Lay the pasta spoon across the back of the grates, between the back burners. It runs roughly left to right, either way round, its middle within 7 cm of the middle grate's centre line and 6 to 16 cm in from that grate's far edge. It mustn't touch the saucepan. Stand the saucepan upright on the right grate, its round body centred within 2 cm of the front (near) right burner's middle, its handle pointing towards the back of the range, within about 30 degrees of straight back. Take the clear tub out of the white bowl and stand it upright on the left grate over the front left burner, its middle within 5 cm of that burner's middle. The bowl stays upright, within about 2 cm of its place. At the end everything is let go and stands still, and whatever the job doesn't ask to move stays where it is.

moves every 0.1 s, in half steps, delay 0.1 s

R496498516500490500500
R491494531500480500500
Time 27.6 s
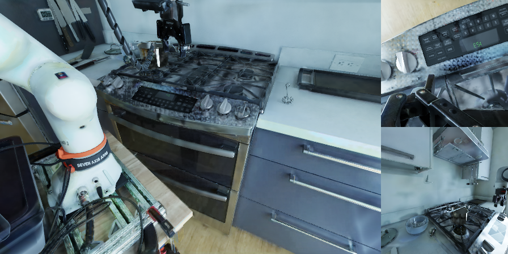C537 R484552419500600501431500573088e399469335

R482488564500458500493
R476482592500442500493
R474476619500428500488
R471474635500420500494
R472476642500414500488
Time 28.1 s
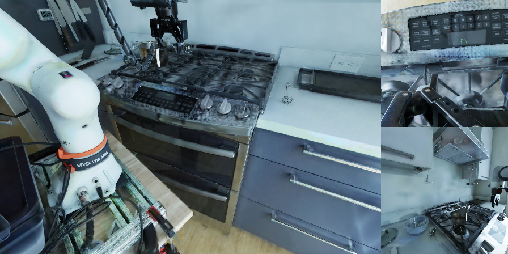C537 R478550432501600500411501545075e404468338

R473478647499412502493
R475480648499412502489
R475482648499412502494
R475484648499410502489
R474486650499410502494
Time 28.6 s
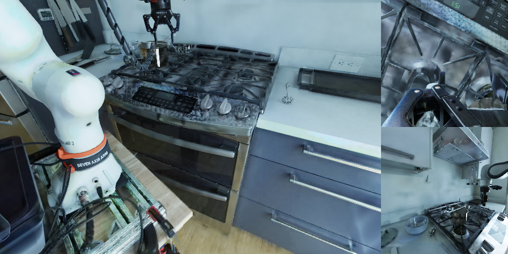C537 R471547456500600500400501491061e415465351

R474490650499410502489
R473492647498410499494
R473496647498410499489
R474500645498410499494
R477504636496416498490
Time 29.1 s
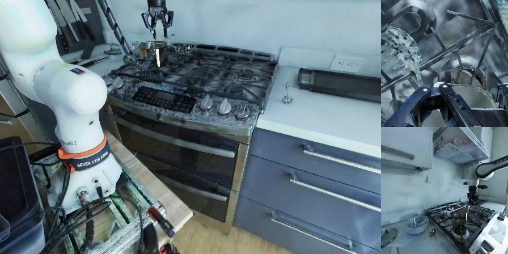C537 R463548482500600502421501439044e423467367

R479508626496422498495
R485506602496438500494
R492502581496452500500
R500496552496470498500
R504490532498482499500
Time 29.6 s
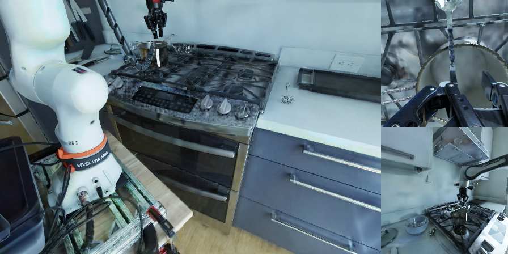C537 R459551499500600501448500415036e428471381

R504486517498490499500
R503484508498492499500
R502484505
R502486505
R502490505
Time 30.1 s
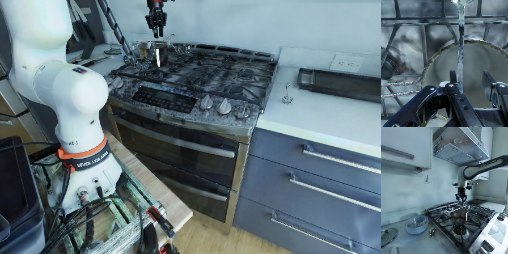C537 R460550500500600500451500413036e429472384

R502496505
hold
hold
hold
hold
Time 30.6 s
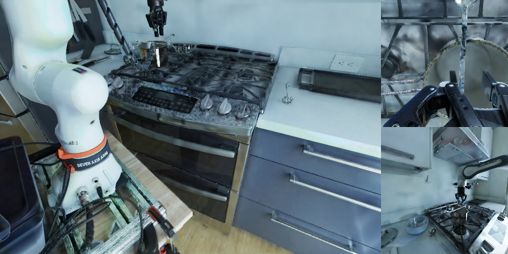C537 R460549501500600500452500412036e430473385

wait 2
R503520499500498500500
R507540499500494500500
R509562499500494500500
R511576500503494499500
R508576501
R507568499
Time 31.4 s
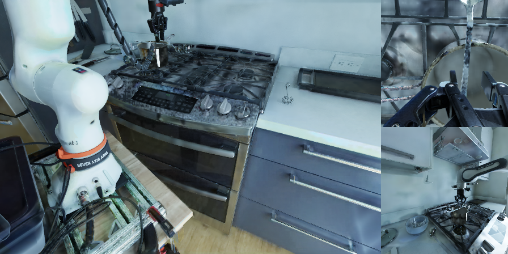C537 R460557501500600498455498411036e430474387

R506546496
R507526494
R507512494504500500464
R506506496505500498464
R506504496505502498467
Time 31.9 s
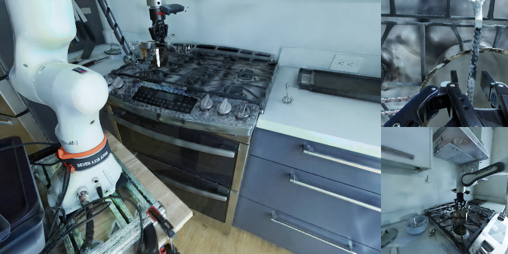C537 R460563502500600498456498410029e431474388

R507504494503502499477
R504502491503502499487
R502500490500502500490
R499500491500500500490
R499500493500500500490
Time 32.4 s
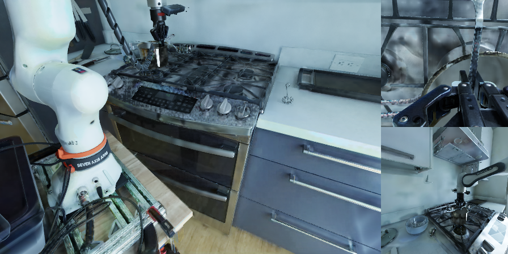C537 R461564502500600500456500410011e431474388

hold
hold
hold
hold
hold
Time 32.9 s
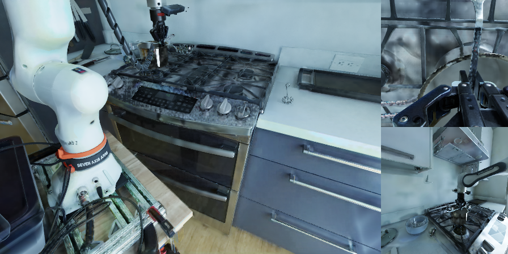C537 R461564501500600500456500410011e430473387

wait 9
R499478502
R499458502
R503420503
R506386502
R543384516500500500490
R581394530502500496490
R625432544502502494490
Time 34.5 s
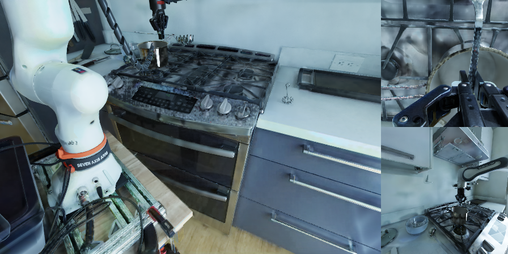C537 R464550502501600502456502410011e431473386

R656468557500502494490
R670496570499502493490
R675510578499500493490
R676510583499500491490
R674506582500500489490
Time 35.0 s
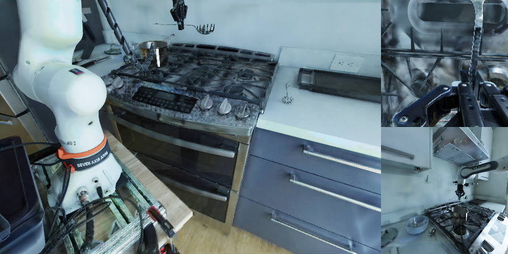C537 R491544509506600505456507411011e440481395

R670520580502500490490
R648526576502500490490
R620530566504502491490
R608544567511502485490
R605540570519502480490
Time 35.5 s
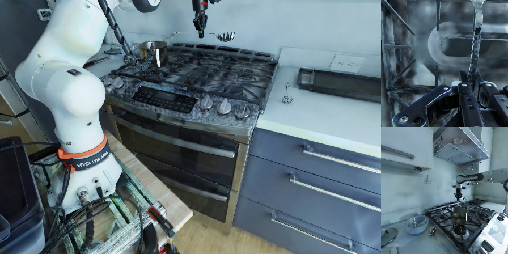C537 R516557518507600501456504410011e453502412

R579554549517502481490e516538513
R553590529509500484490
R531594515503500488490
R516586504499500491490
R507550499499502493490
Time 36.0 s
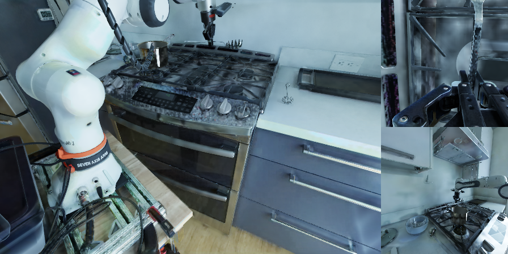C537 R528571526516598510457516411011e457511415

R504520495
R502502494
R502494494
R501492492
R501492492
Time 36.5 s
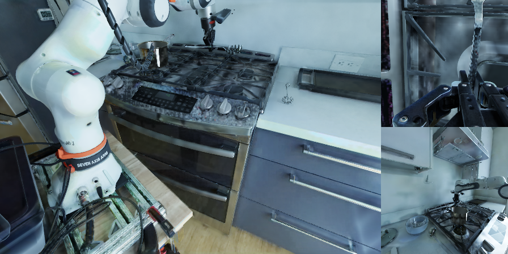C537 R528575527517598511458517411011e457511415

R500494494
R498496495
R496500498
hold
hold
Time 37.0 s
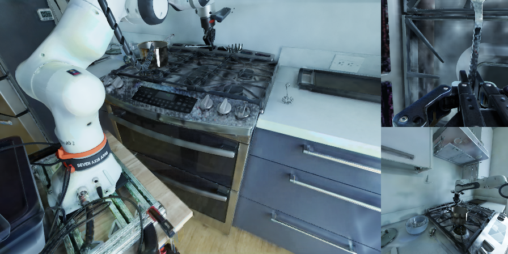C537 R528574526519598510456517412011e456510415

hold
hold
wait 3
R494516504
R488532508
R483550510
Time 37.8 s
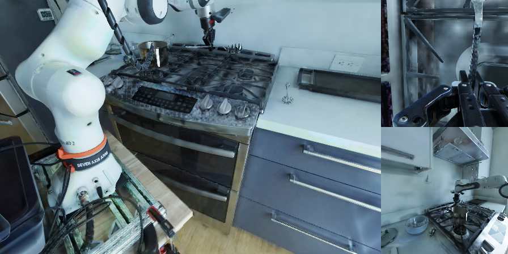C537 R528575526519598510456517412011e456510415

R478560510
R484556508
R490548504
R497532503
R501518503
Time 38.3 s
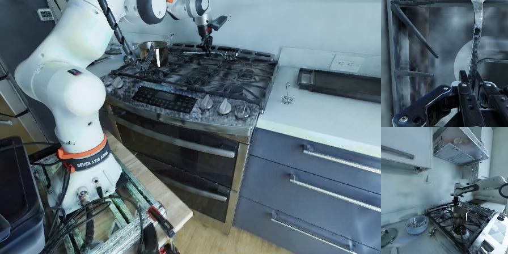C537 R525584527518598510457517411011e455510415

R503508503502500501530
R503504503502500501530
R503504503500500500529
R501504503500500500519
R502504501500500500510
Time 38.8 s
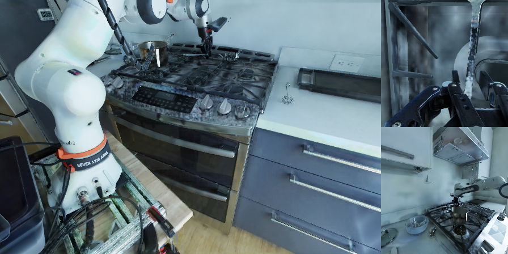C537 R525585527519598510457517412040e455510415

R502504501
R502504501
R502504501
R502504501
R502504501
R501504503
R501504503
R501504503
R501504503
R501504503
R501504503
R501504503
R501504503
R501504503
R501504503
R501504503
R501504503
R501504503
R501504503
R499504502
R498484499
R499466497
R488430493499504502500
R478394486500508504500
R438370472499522508500
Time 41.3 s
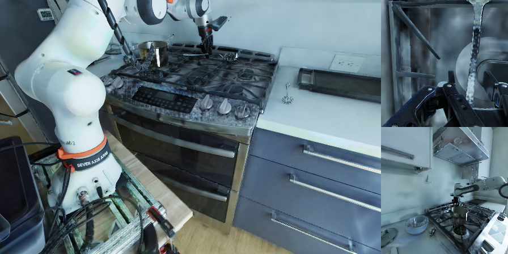C537 R526581528519598510455518412041e454508415

R400360458499536513500
R364366447497548516500
R342378438496554520500
R330398424495560522500
R330412415495562522500
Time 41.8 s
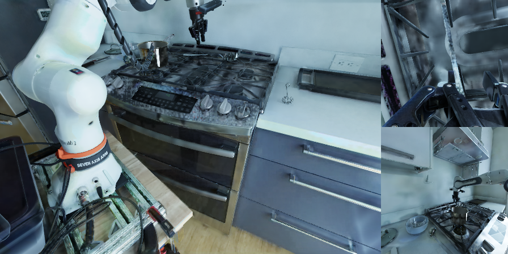C537 R508561525515599506432515429041e447498411

R329432406495564522500
R329448402495566522500
R340470400495560522500
R353484401496554520500
R383494412496542516500
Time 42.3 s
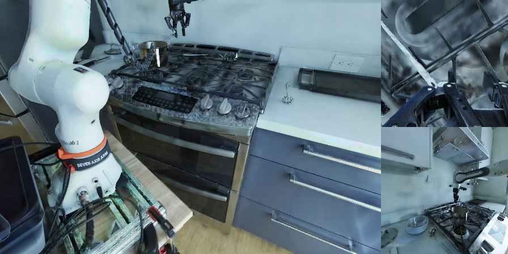C537 R483554518507600502410507457041e438486404

R407496422496534514500
R439494439501522509500
R461490453501512507500
R475486461502506505500
R481482468502502505500
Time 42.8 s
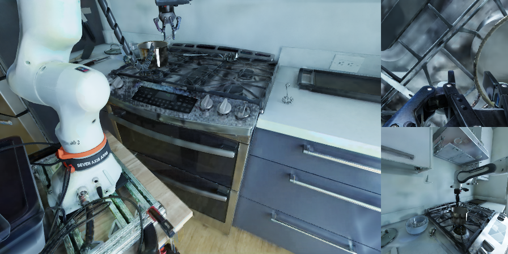C537 R471556511502600498404502473041e434480397

R482482471504502506500
R481480473504502506500
R483482473
R486486477
R491494485
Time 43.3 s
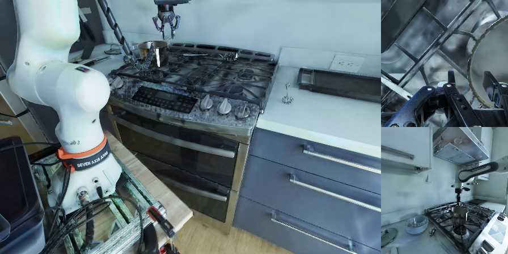C537 R469554508500600500403500475041e433478394

R494502493
R500506500
R503506503
R504504506
R504500506
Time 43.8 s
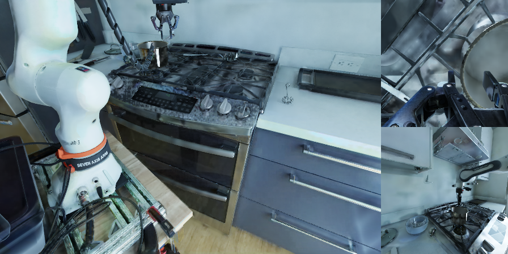C537 R468554506500600500403500474041e432476392

R503500508
R501500507
R501500507
R501500507
R501500507
R500522506
R498542504
R497558501
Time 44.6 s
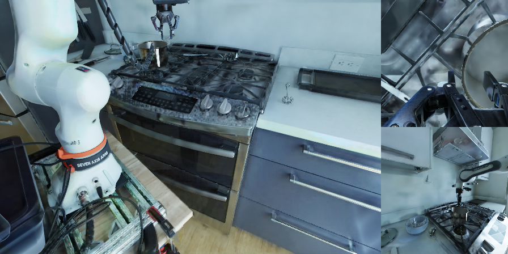C537 R469555507500600500403500474041e432477392

R496568498
R496564494
R495558491
R495538491
R496522490
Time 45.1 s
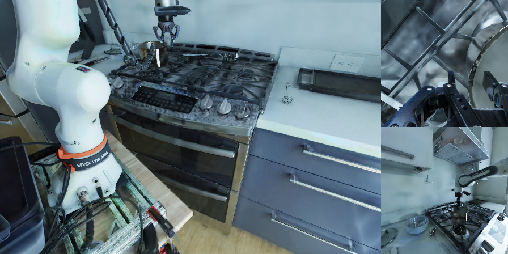C537 R469566508500600500403499474041e433478395

R496508490500500500460
R495502491501500498460
R495502491501500498463
R496502490500500500473
R497500488498500499483
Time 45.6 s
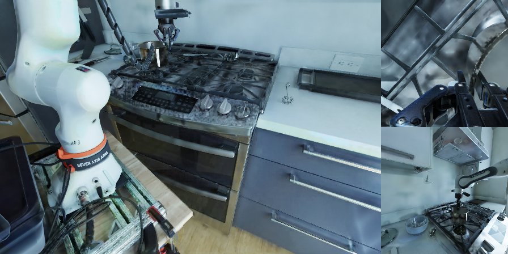C537 R468568508499600500404499474008e433478395

R498498488498500499493
R500500489499500497493
R500500489499500497493
R500500489
R501502492
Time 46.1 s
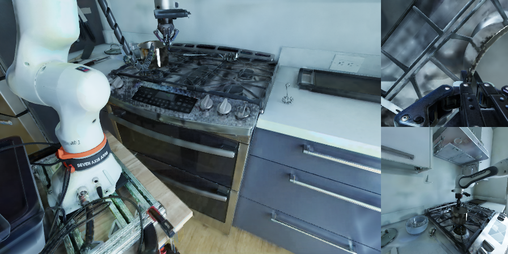C537 R468567507499600500404500474007e433478394

R502502494
R503502497
R503504499
R503504499
R503504499
R503504499
R504504500
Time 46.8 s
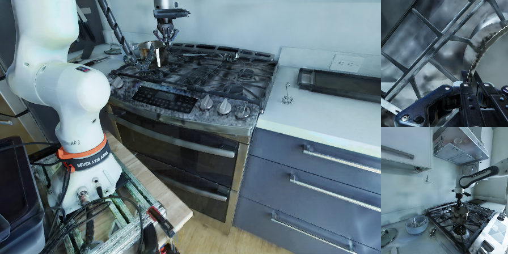C537 R468567507500600500404500474007e432477394

R504504500
R504504500
R504504500
R504504500
R503504499
R502504501
R502504501
hold
R502482501
R502460501
R525432487
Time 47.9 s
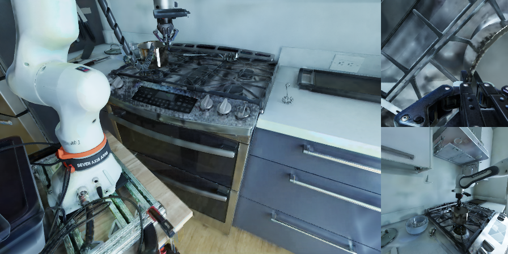C537 R468567506501600500404501474007e432477393

R547406472501502503493
R586412450502504505494
R618424431504504506494
R633436421507504509495
R631444416509504510495
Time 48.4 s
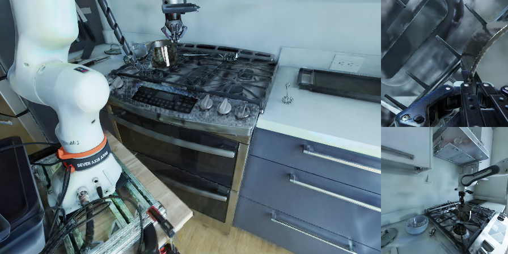C537 R483563497503600496403501475006e435477391

R620446416510504513495
R610446420510504513495
R604444424512504514495
R604444429513504514495
R607444432513504514495
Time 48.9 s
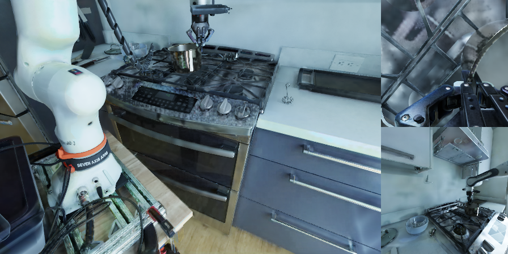C537 R515563476501600493402499479006e442476387

R612446434514504513495
R618446441514504513495
R624448448514504513495
R628450454514504513495
R633452456513504510495
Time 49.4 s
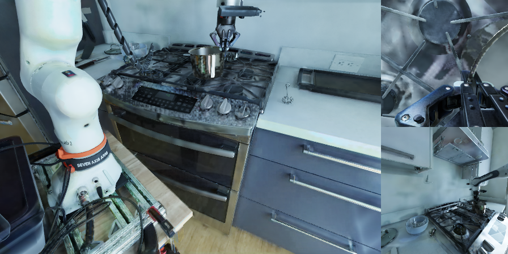C537 R537563457497600492402496483006e449478385

R627452467514502508495
R617450474514502508495
R592448493514500508495
R569448507515500506495
R546446524516498504495
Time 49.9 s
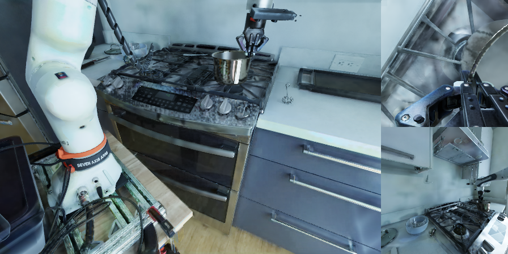C537 R560564442494599492401493486006e460485386

R529446534516498504495
R514444539516498504495
R504442541516498504495
R499442539516498504495
R497442538516498503495
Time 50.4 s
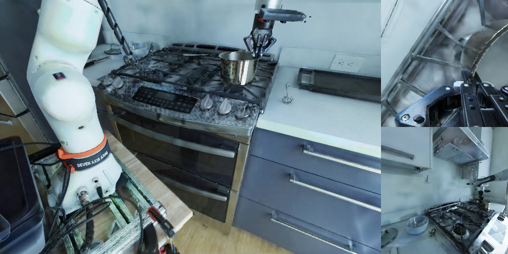C537 R565565440494599491401493486006e465489388

R495444537516498503495
R496444535516498503495
R497448533514498502495
R500456526513498501495
R503472519509500499495
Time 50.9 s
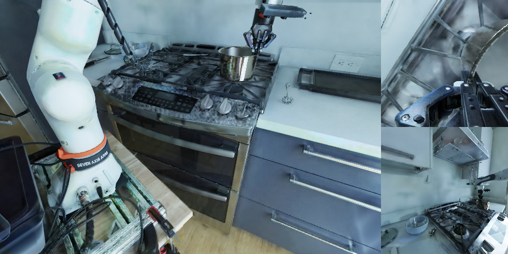C537 R564559444492600497401492485006e465489388

R503486508
hold
R501504498
R498506499
R498506499
R498506499
R498504499
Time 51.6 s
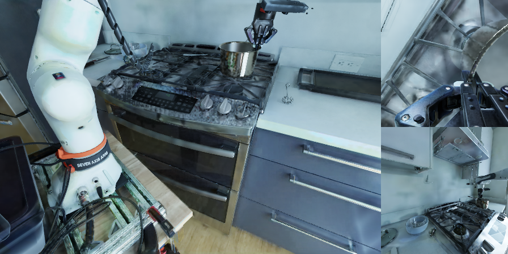C537 R565557445492600499401492485006e465489387

hold
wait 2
R499514502
R498528504
R500538504
R501546507
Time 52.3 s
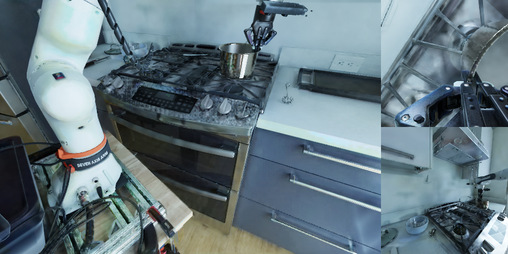C537 R565559445492600498401491485006e465490387

R501542509
R501536509
R500522511
R498510510
R498502510501498498535
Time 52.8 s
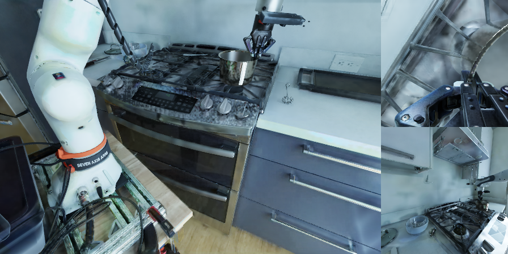C537 R565566444491600498401491486006e466490388

R498500510501498498535
R499500508501498498533
R499506508501498498523
R498510506498498499513
R500514504
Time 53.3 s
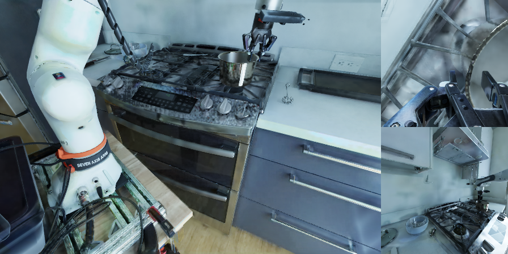C537 R565565445492600499401492485039e465490388

R502512501
R503512497
R506512496
R505508498
R505504498
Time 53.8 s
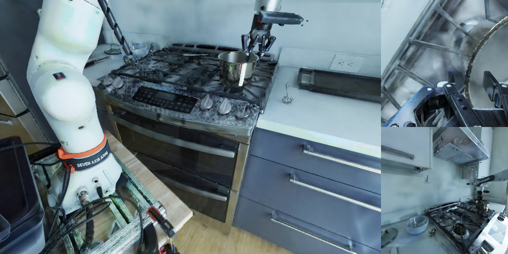C537 R564566446491600499402491485041e465490388

R503502497
R503498497
R503498497
hold
hold
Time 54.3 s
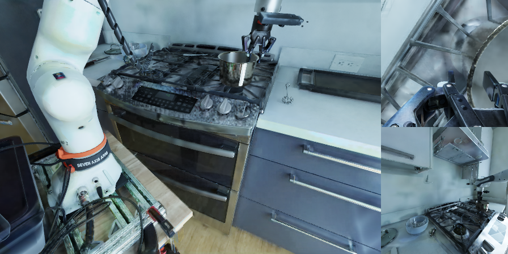C537 R565567446492600498401492485041e466490388

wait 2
R500476500
R500456500
R494414504
R485380505
R446392536506502502500
R410416564508504501500
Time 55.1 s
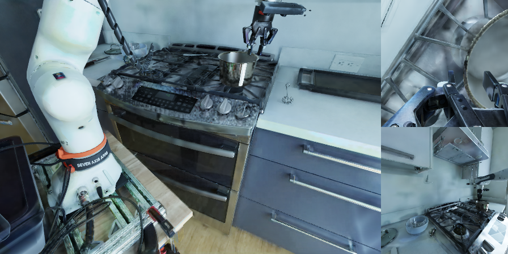C537 R565557447494600499402494484041e465489388

R374458592509506504500
R348488607510506507500
R340508611513506505500
R341516604514506504500
R341514598516508504500
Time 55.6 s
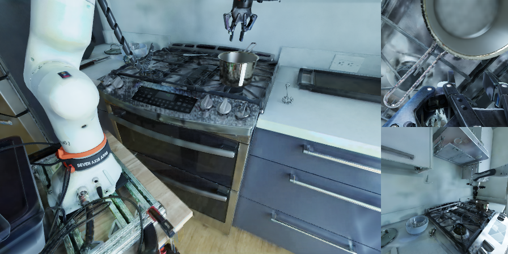C537 R543550469495600505402496483041e455483389

R343512594516508504500
R344510593517508505500
R346508593517508505500
R346510593516508504500
R347510594515508506500
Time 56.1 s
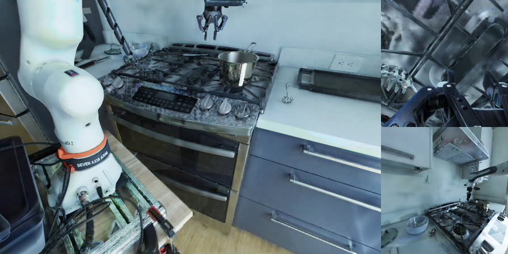C537 R519552489495599513401497484041e445478388

R349510595515508506495
R353510596515508506495
R355510597516508504500
R357510598516508504500
R357510598516508504500
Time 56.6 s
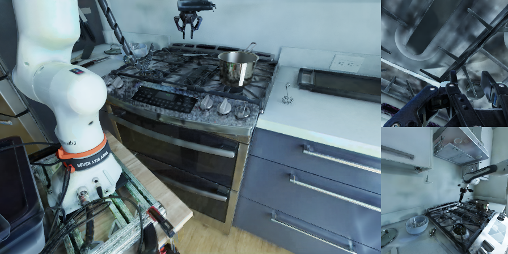C537 R490555512495597523401499485035e438477391

R360510600513508505500
R364514601513508505500
R369518605512508503500
R373522611512508503500
R375524617510508502500
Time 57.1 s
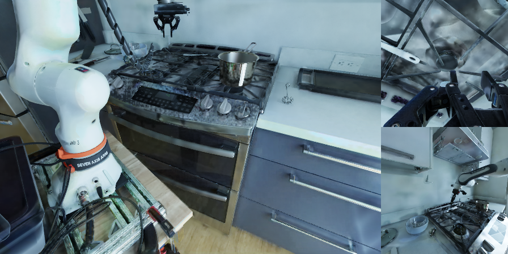C537 R462556531494594532401498486035e432479396

R377524622513508501500
R380526625513508501500
R379530627513508501500
R378532629513508501500
R378534631513506501500
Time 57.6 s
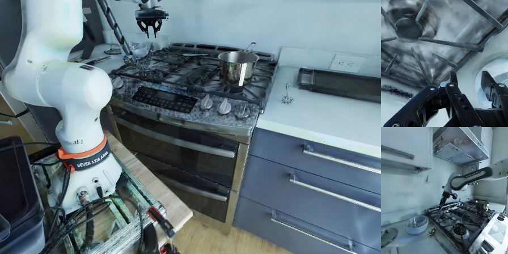C537 R440560549495592539401499488035e428486406

R379538633513506501500e470604596
R389538625510506502495e469612593
R400538618510508502495
R426530599510508502500
R444524581508508501500
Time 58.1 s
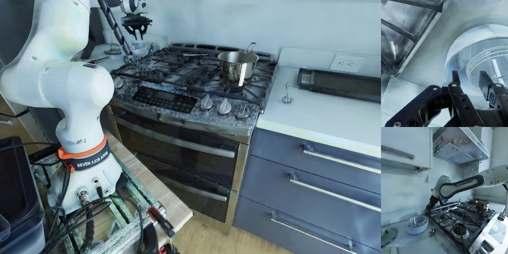C537 R416566568495589546401500489030e422499419

R472514556504506502500
R492506536
R504502521
R507500509
R505500504
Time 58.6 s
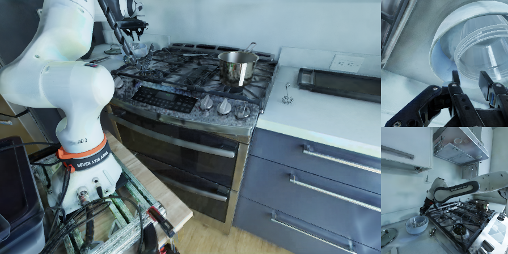C537 R411569576494587549401500490030e419509425

R504502502496504498500
R502504501
R500506500
R498504499
hold
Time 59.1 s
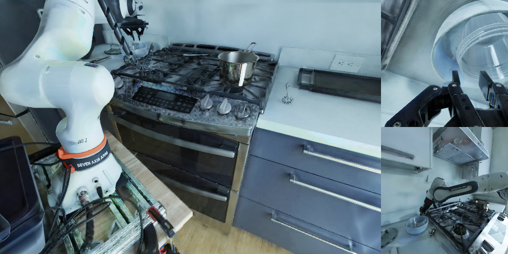C537 R411569576496588548400500491030e419510426

hold
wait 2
R507520503
R512542507504500502500
R511558509
R509566510
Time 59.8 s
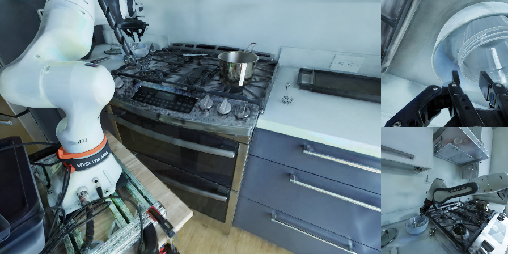C537 R412571577496588548400500492030e419512426

R506566507
R506560502
R504538500
R503518499
R503504497504498502470
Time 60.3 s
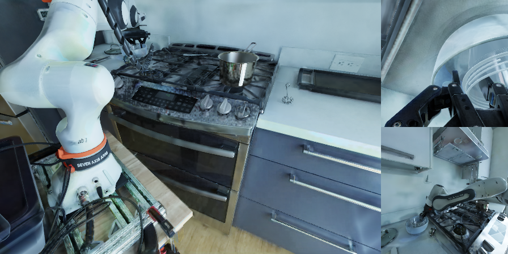C537 R412582578496588548400500492030e419516428

R503498497504498502470
R503498497504498502473
R503498497504498502483
R502500494502498501489
R501500492502498501489
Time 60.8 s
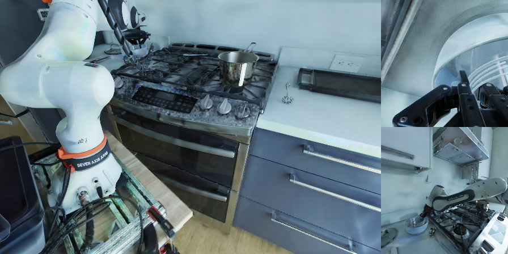C537 R413583579496587550400500492011e419516428

R499500491499498502489
R498500490
R497500492
R496500494
R496500498
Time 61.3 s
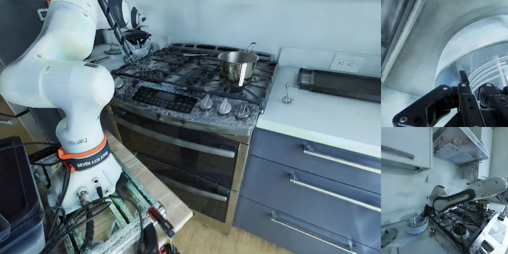C537 R413583578496587550400500492011e420514427

hold
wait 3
R499480502
R499460502
R499424502
R499392502
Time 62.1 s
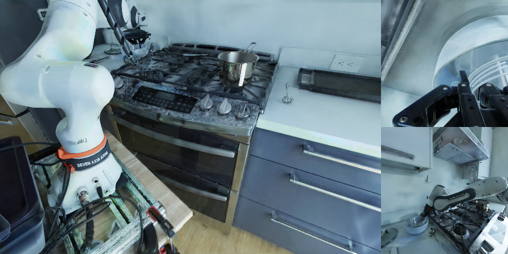C537 R413580577496587549400500491011e420512426

R510378481
R521376461
R544418416
R561460376
R573494342
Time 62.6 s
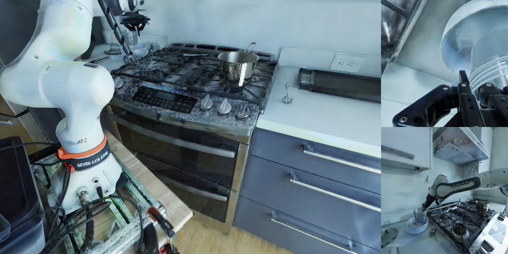C537 R417560572495586550400500491011e421500419

R579510323496500498490
R576526304492500499490
R571540296492500499490
R569538299494502500490
R572520309
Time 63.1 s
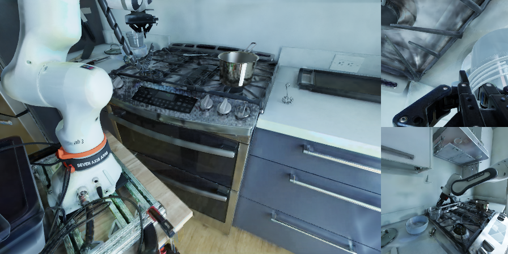C537 R431561547495588548400499491011e425481400

R575504317
R575494323
R571490337
R568488349503502497490
R558488379
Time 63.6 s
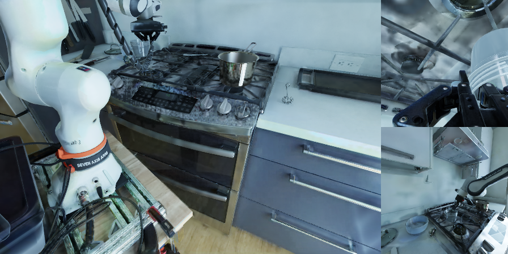C537 R444565515494589546400498491011e424470378

R549486404
R535484437505502498490
R527484462505502498490
R519482486505502498490
R515482500507502499490
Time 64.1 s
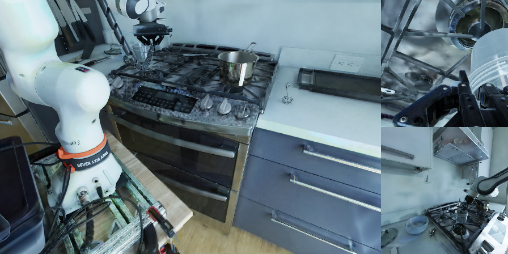C537 R450566498495589545400499490011e421466365

R515482511506504500490
R516482513506504500490
R515482515507504499490
R515482515507504499490
R512484514
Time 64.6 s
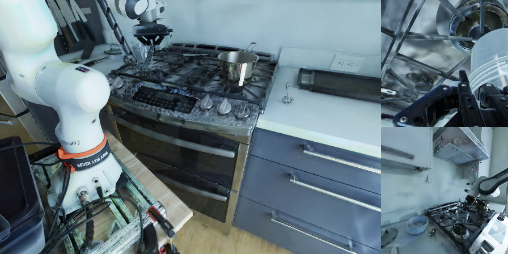C537 R451565497496589546400500491011e421466364

R506488511
R502492510
R499494508
R497498507
R497498507
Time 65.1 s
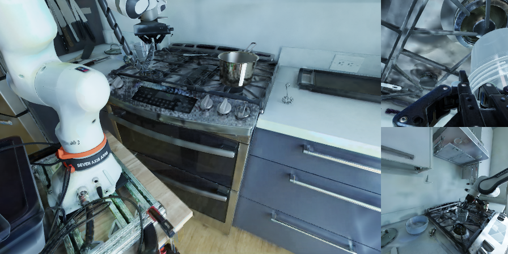C537 R453563498496588548400500492011e421466364

R498500506
R498502504
R501504503
R501504503
R501504503
R499504502
R499504502
R499504502
hold
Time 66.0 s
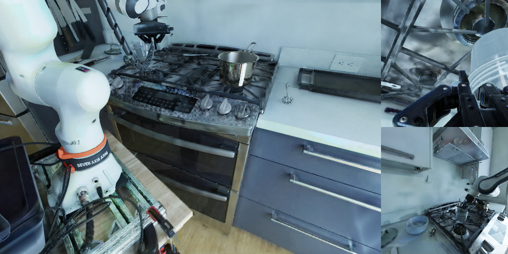C537 R452563499496588548400500492011e421466364

hold
hold
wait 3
R500514500502500501490
R503530499505500504490
R503546499507500503490
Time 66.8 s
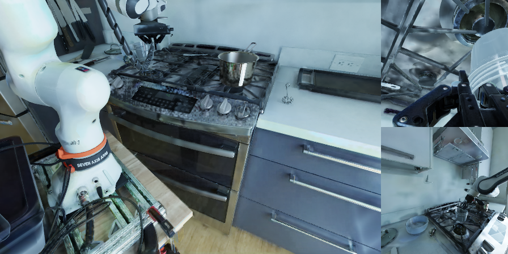C537 R452564499495588548400499492011e421466365

R508558497508500501490
R507556494
R505548493
R503528493
R503514493
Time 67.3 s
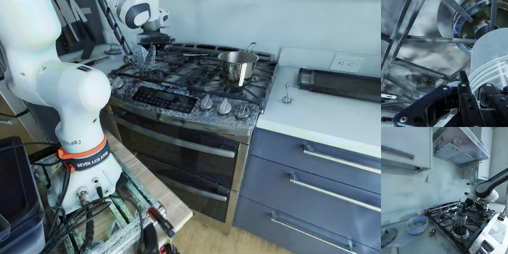C537 R452573500493586550400497492011e423467369

R502504490503500497523
R502502490503500497523
R503502488502500496523
R503502488502500496513
R503502488
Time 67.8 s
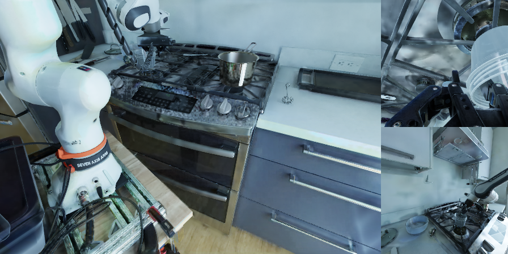C537 R452573500493586551400497492032e423467370

R500500489
R499498491
R499494493
R498494495
R499494497
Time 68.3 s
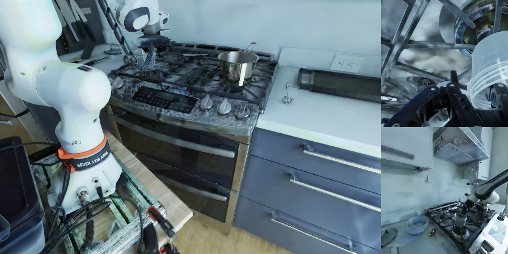C537 R453574499494586552400498492034e423467370

hold
hold
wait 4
R501480498
R500458496
R502418479
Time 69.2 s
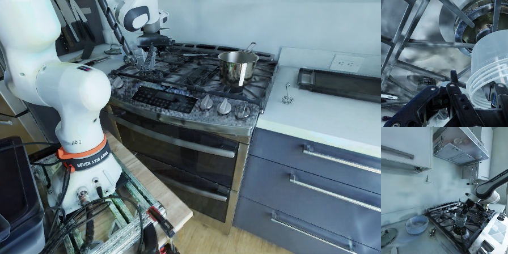C537 R453573499494585552400499492034e422467367

R502386464
R507364431
R512356401
R514370389
R514390384
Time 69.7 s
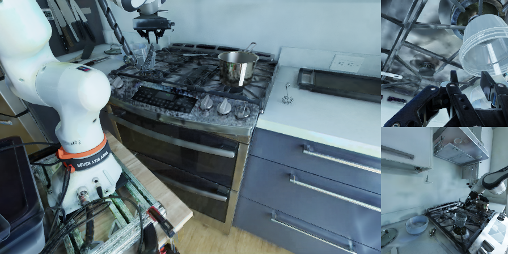C537 R453552492493585553401498490034e418465353

R511424403496504498500
R508448423494504498500
R508478451494506498500
R510494472494506498500
R511506485493506497500
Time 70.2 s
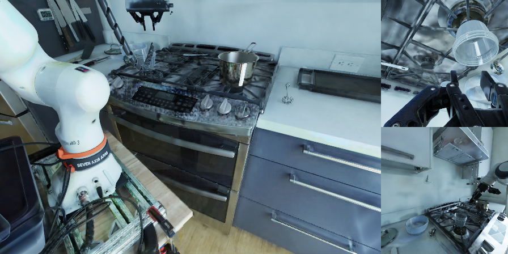C537 R453538478492584554401497489034e413467335

R513508490493504497500
R512506492493504497500
R514504493494504498500
R510502496494504498500
R507500499
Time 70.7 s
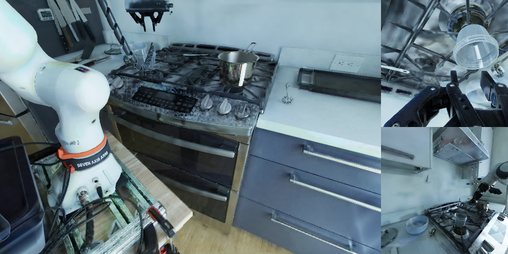C537 R454539476493585552400498491034e412467334

hold
R500496504
R500496506
R500496504
R500498504
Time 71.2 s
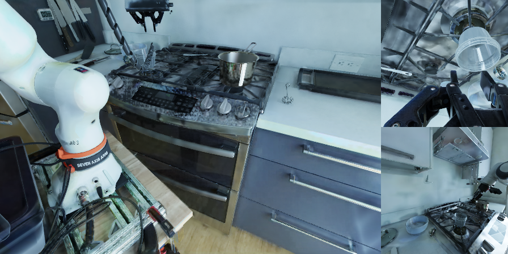C537 R455539476494586551400498492034e411467334

hold
hold
hold
hold
hold
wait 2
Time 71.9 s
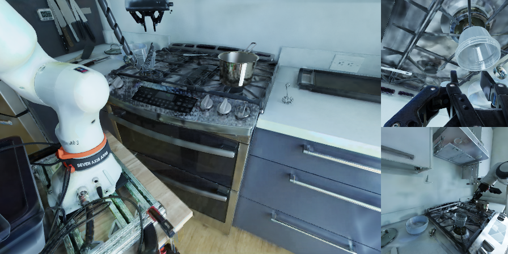C537 R455538476494586551400498491034e412467335

hold
hold
hold
hold
hold
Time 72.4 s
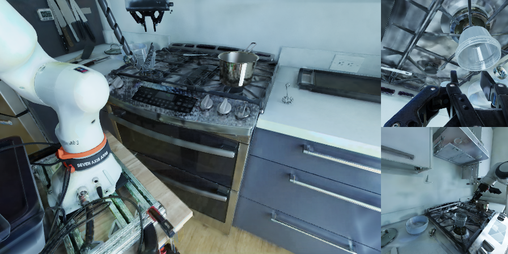C537 R455538477494586551400498491034e412467335

hold
hold
hold
hold
hold
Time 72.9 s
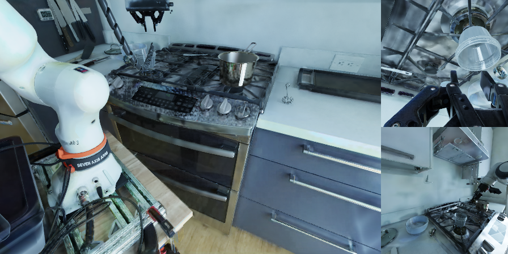C537 R455538477494586551400498491034e412467335

hold
hold
hold
hold
hold
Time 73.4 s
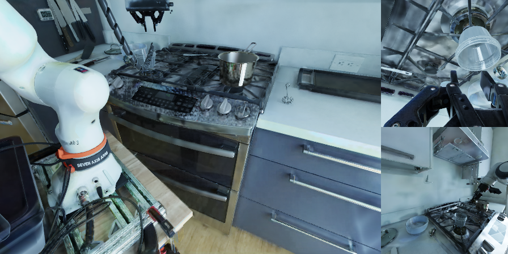C537 R455538477494586551400498491034e412467335

done
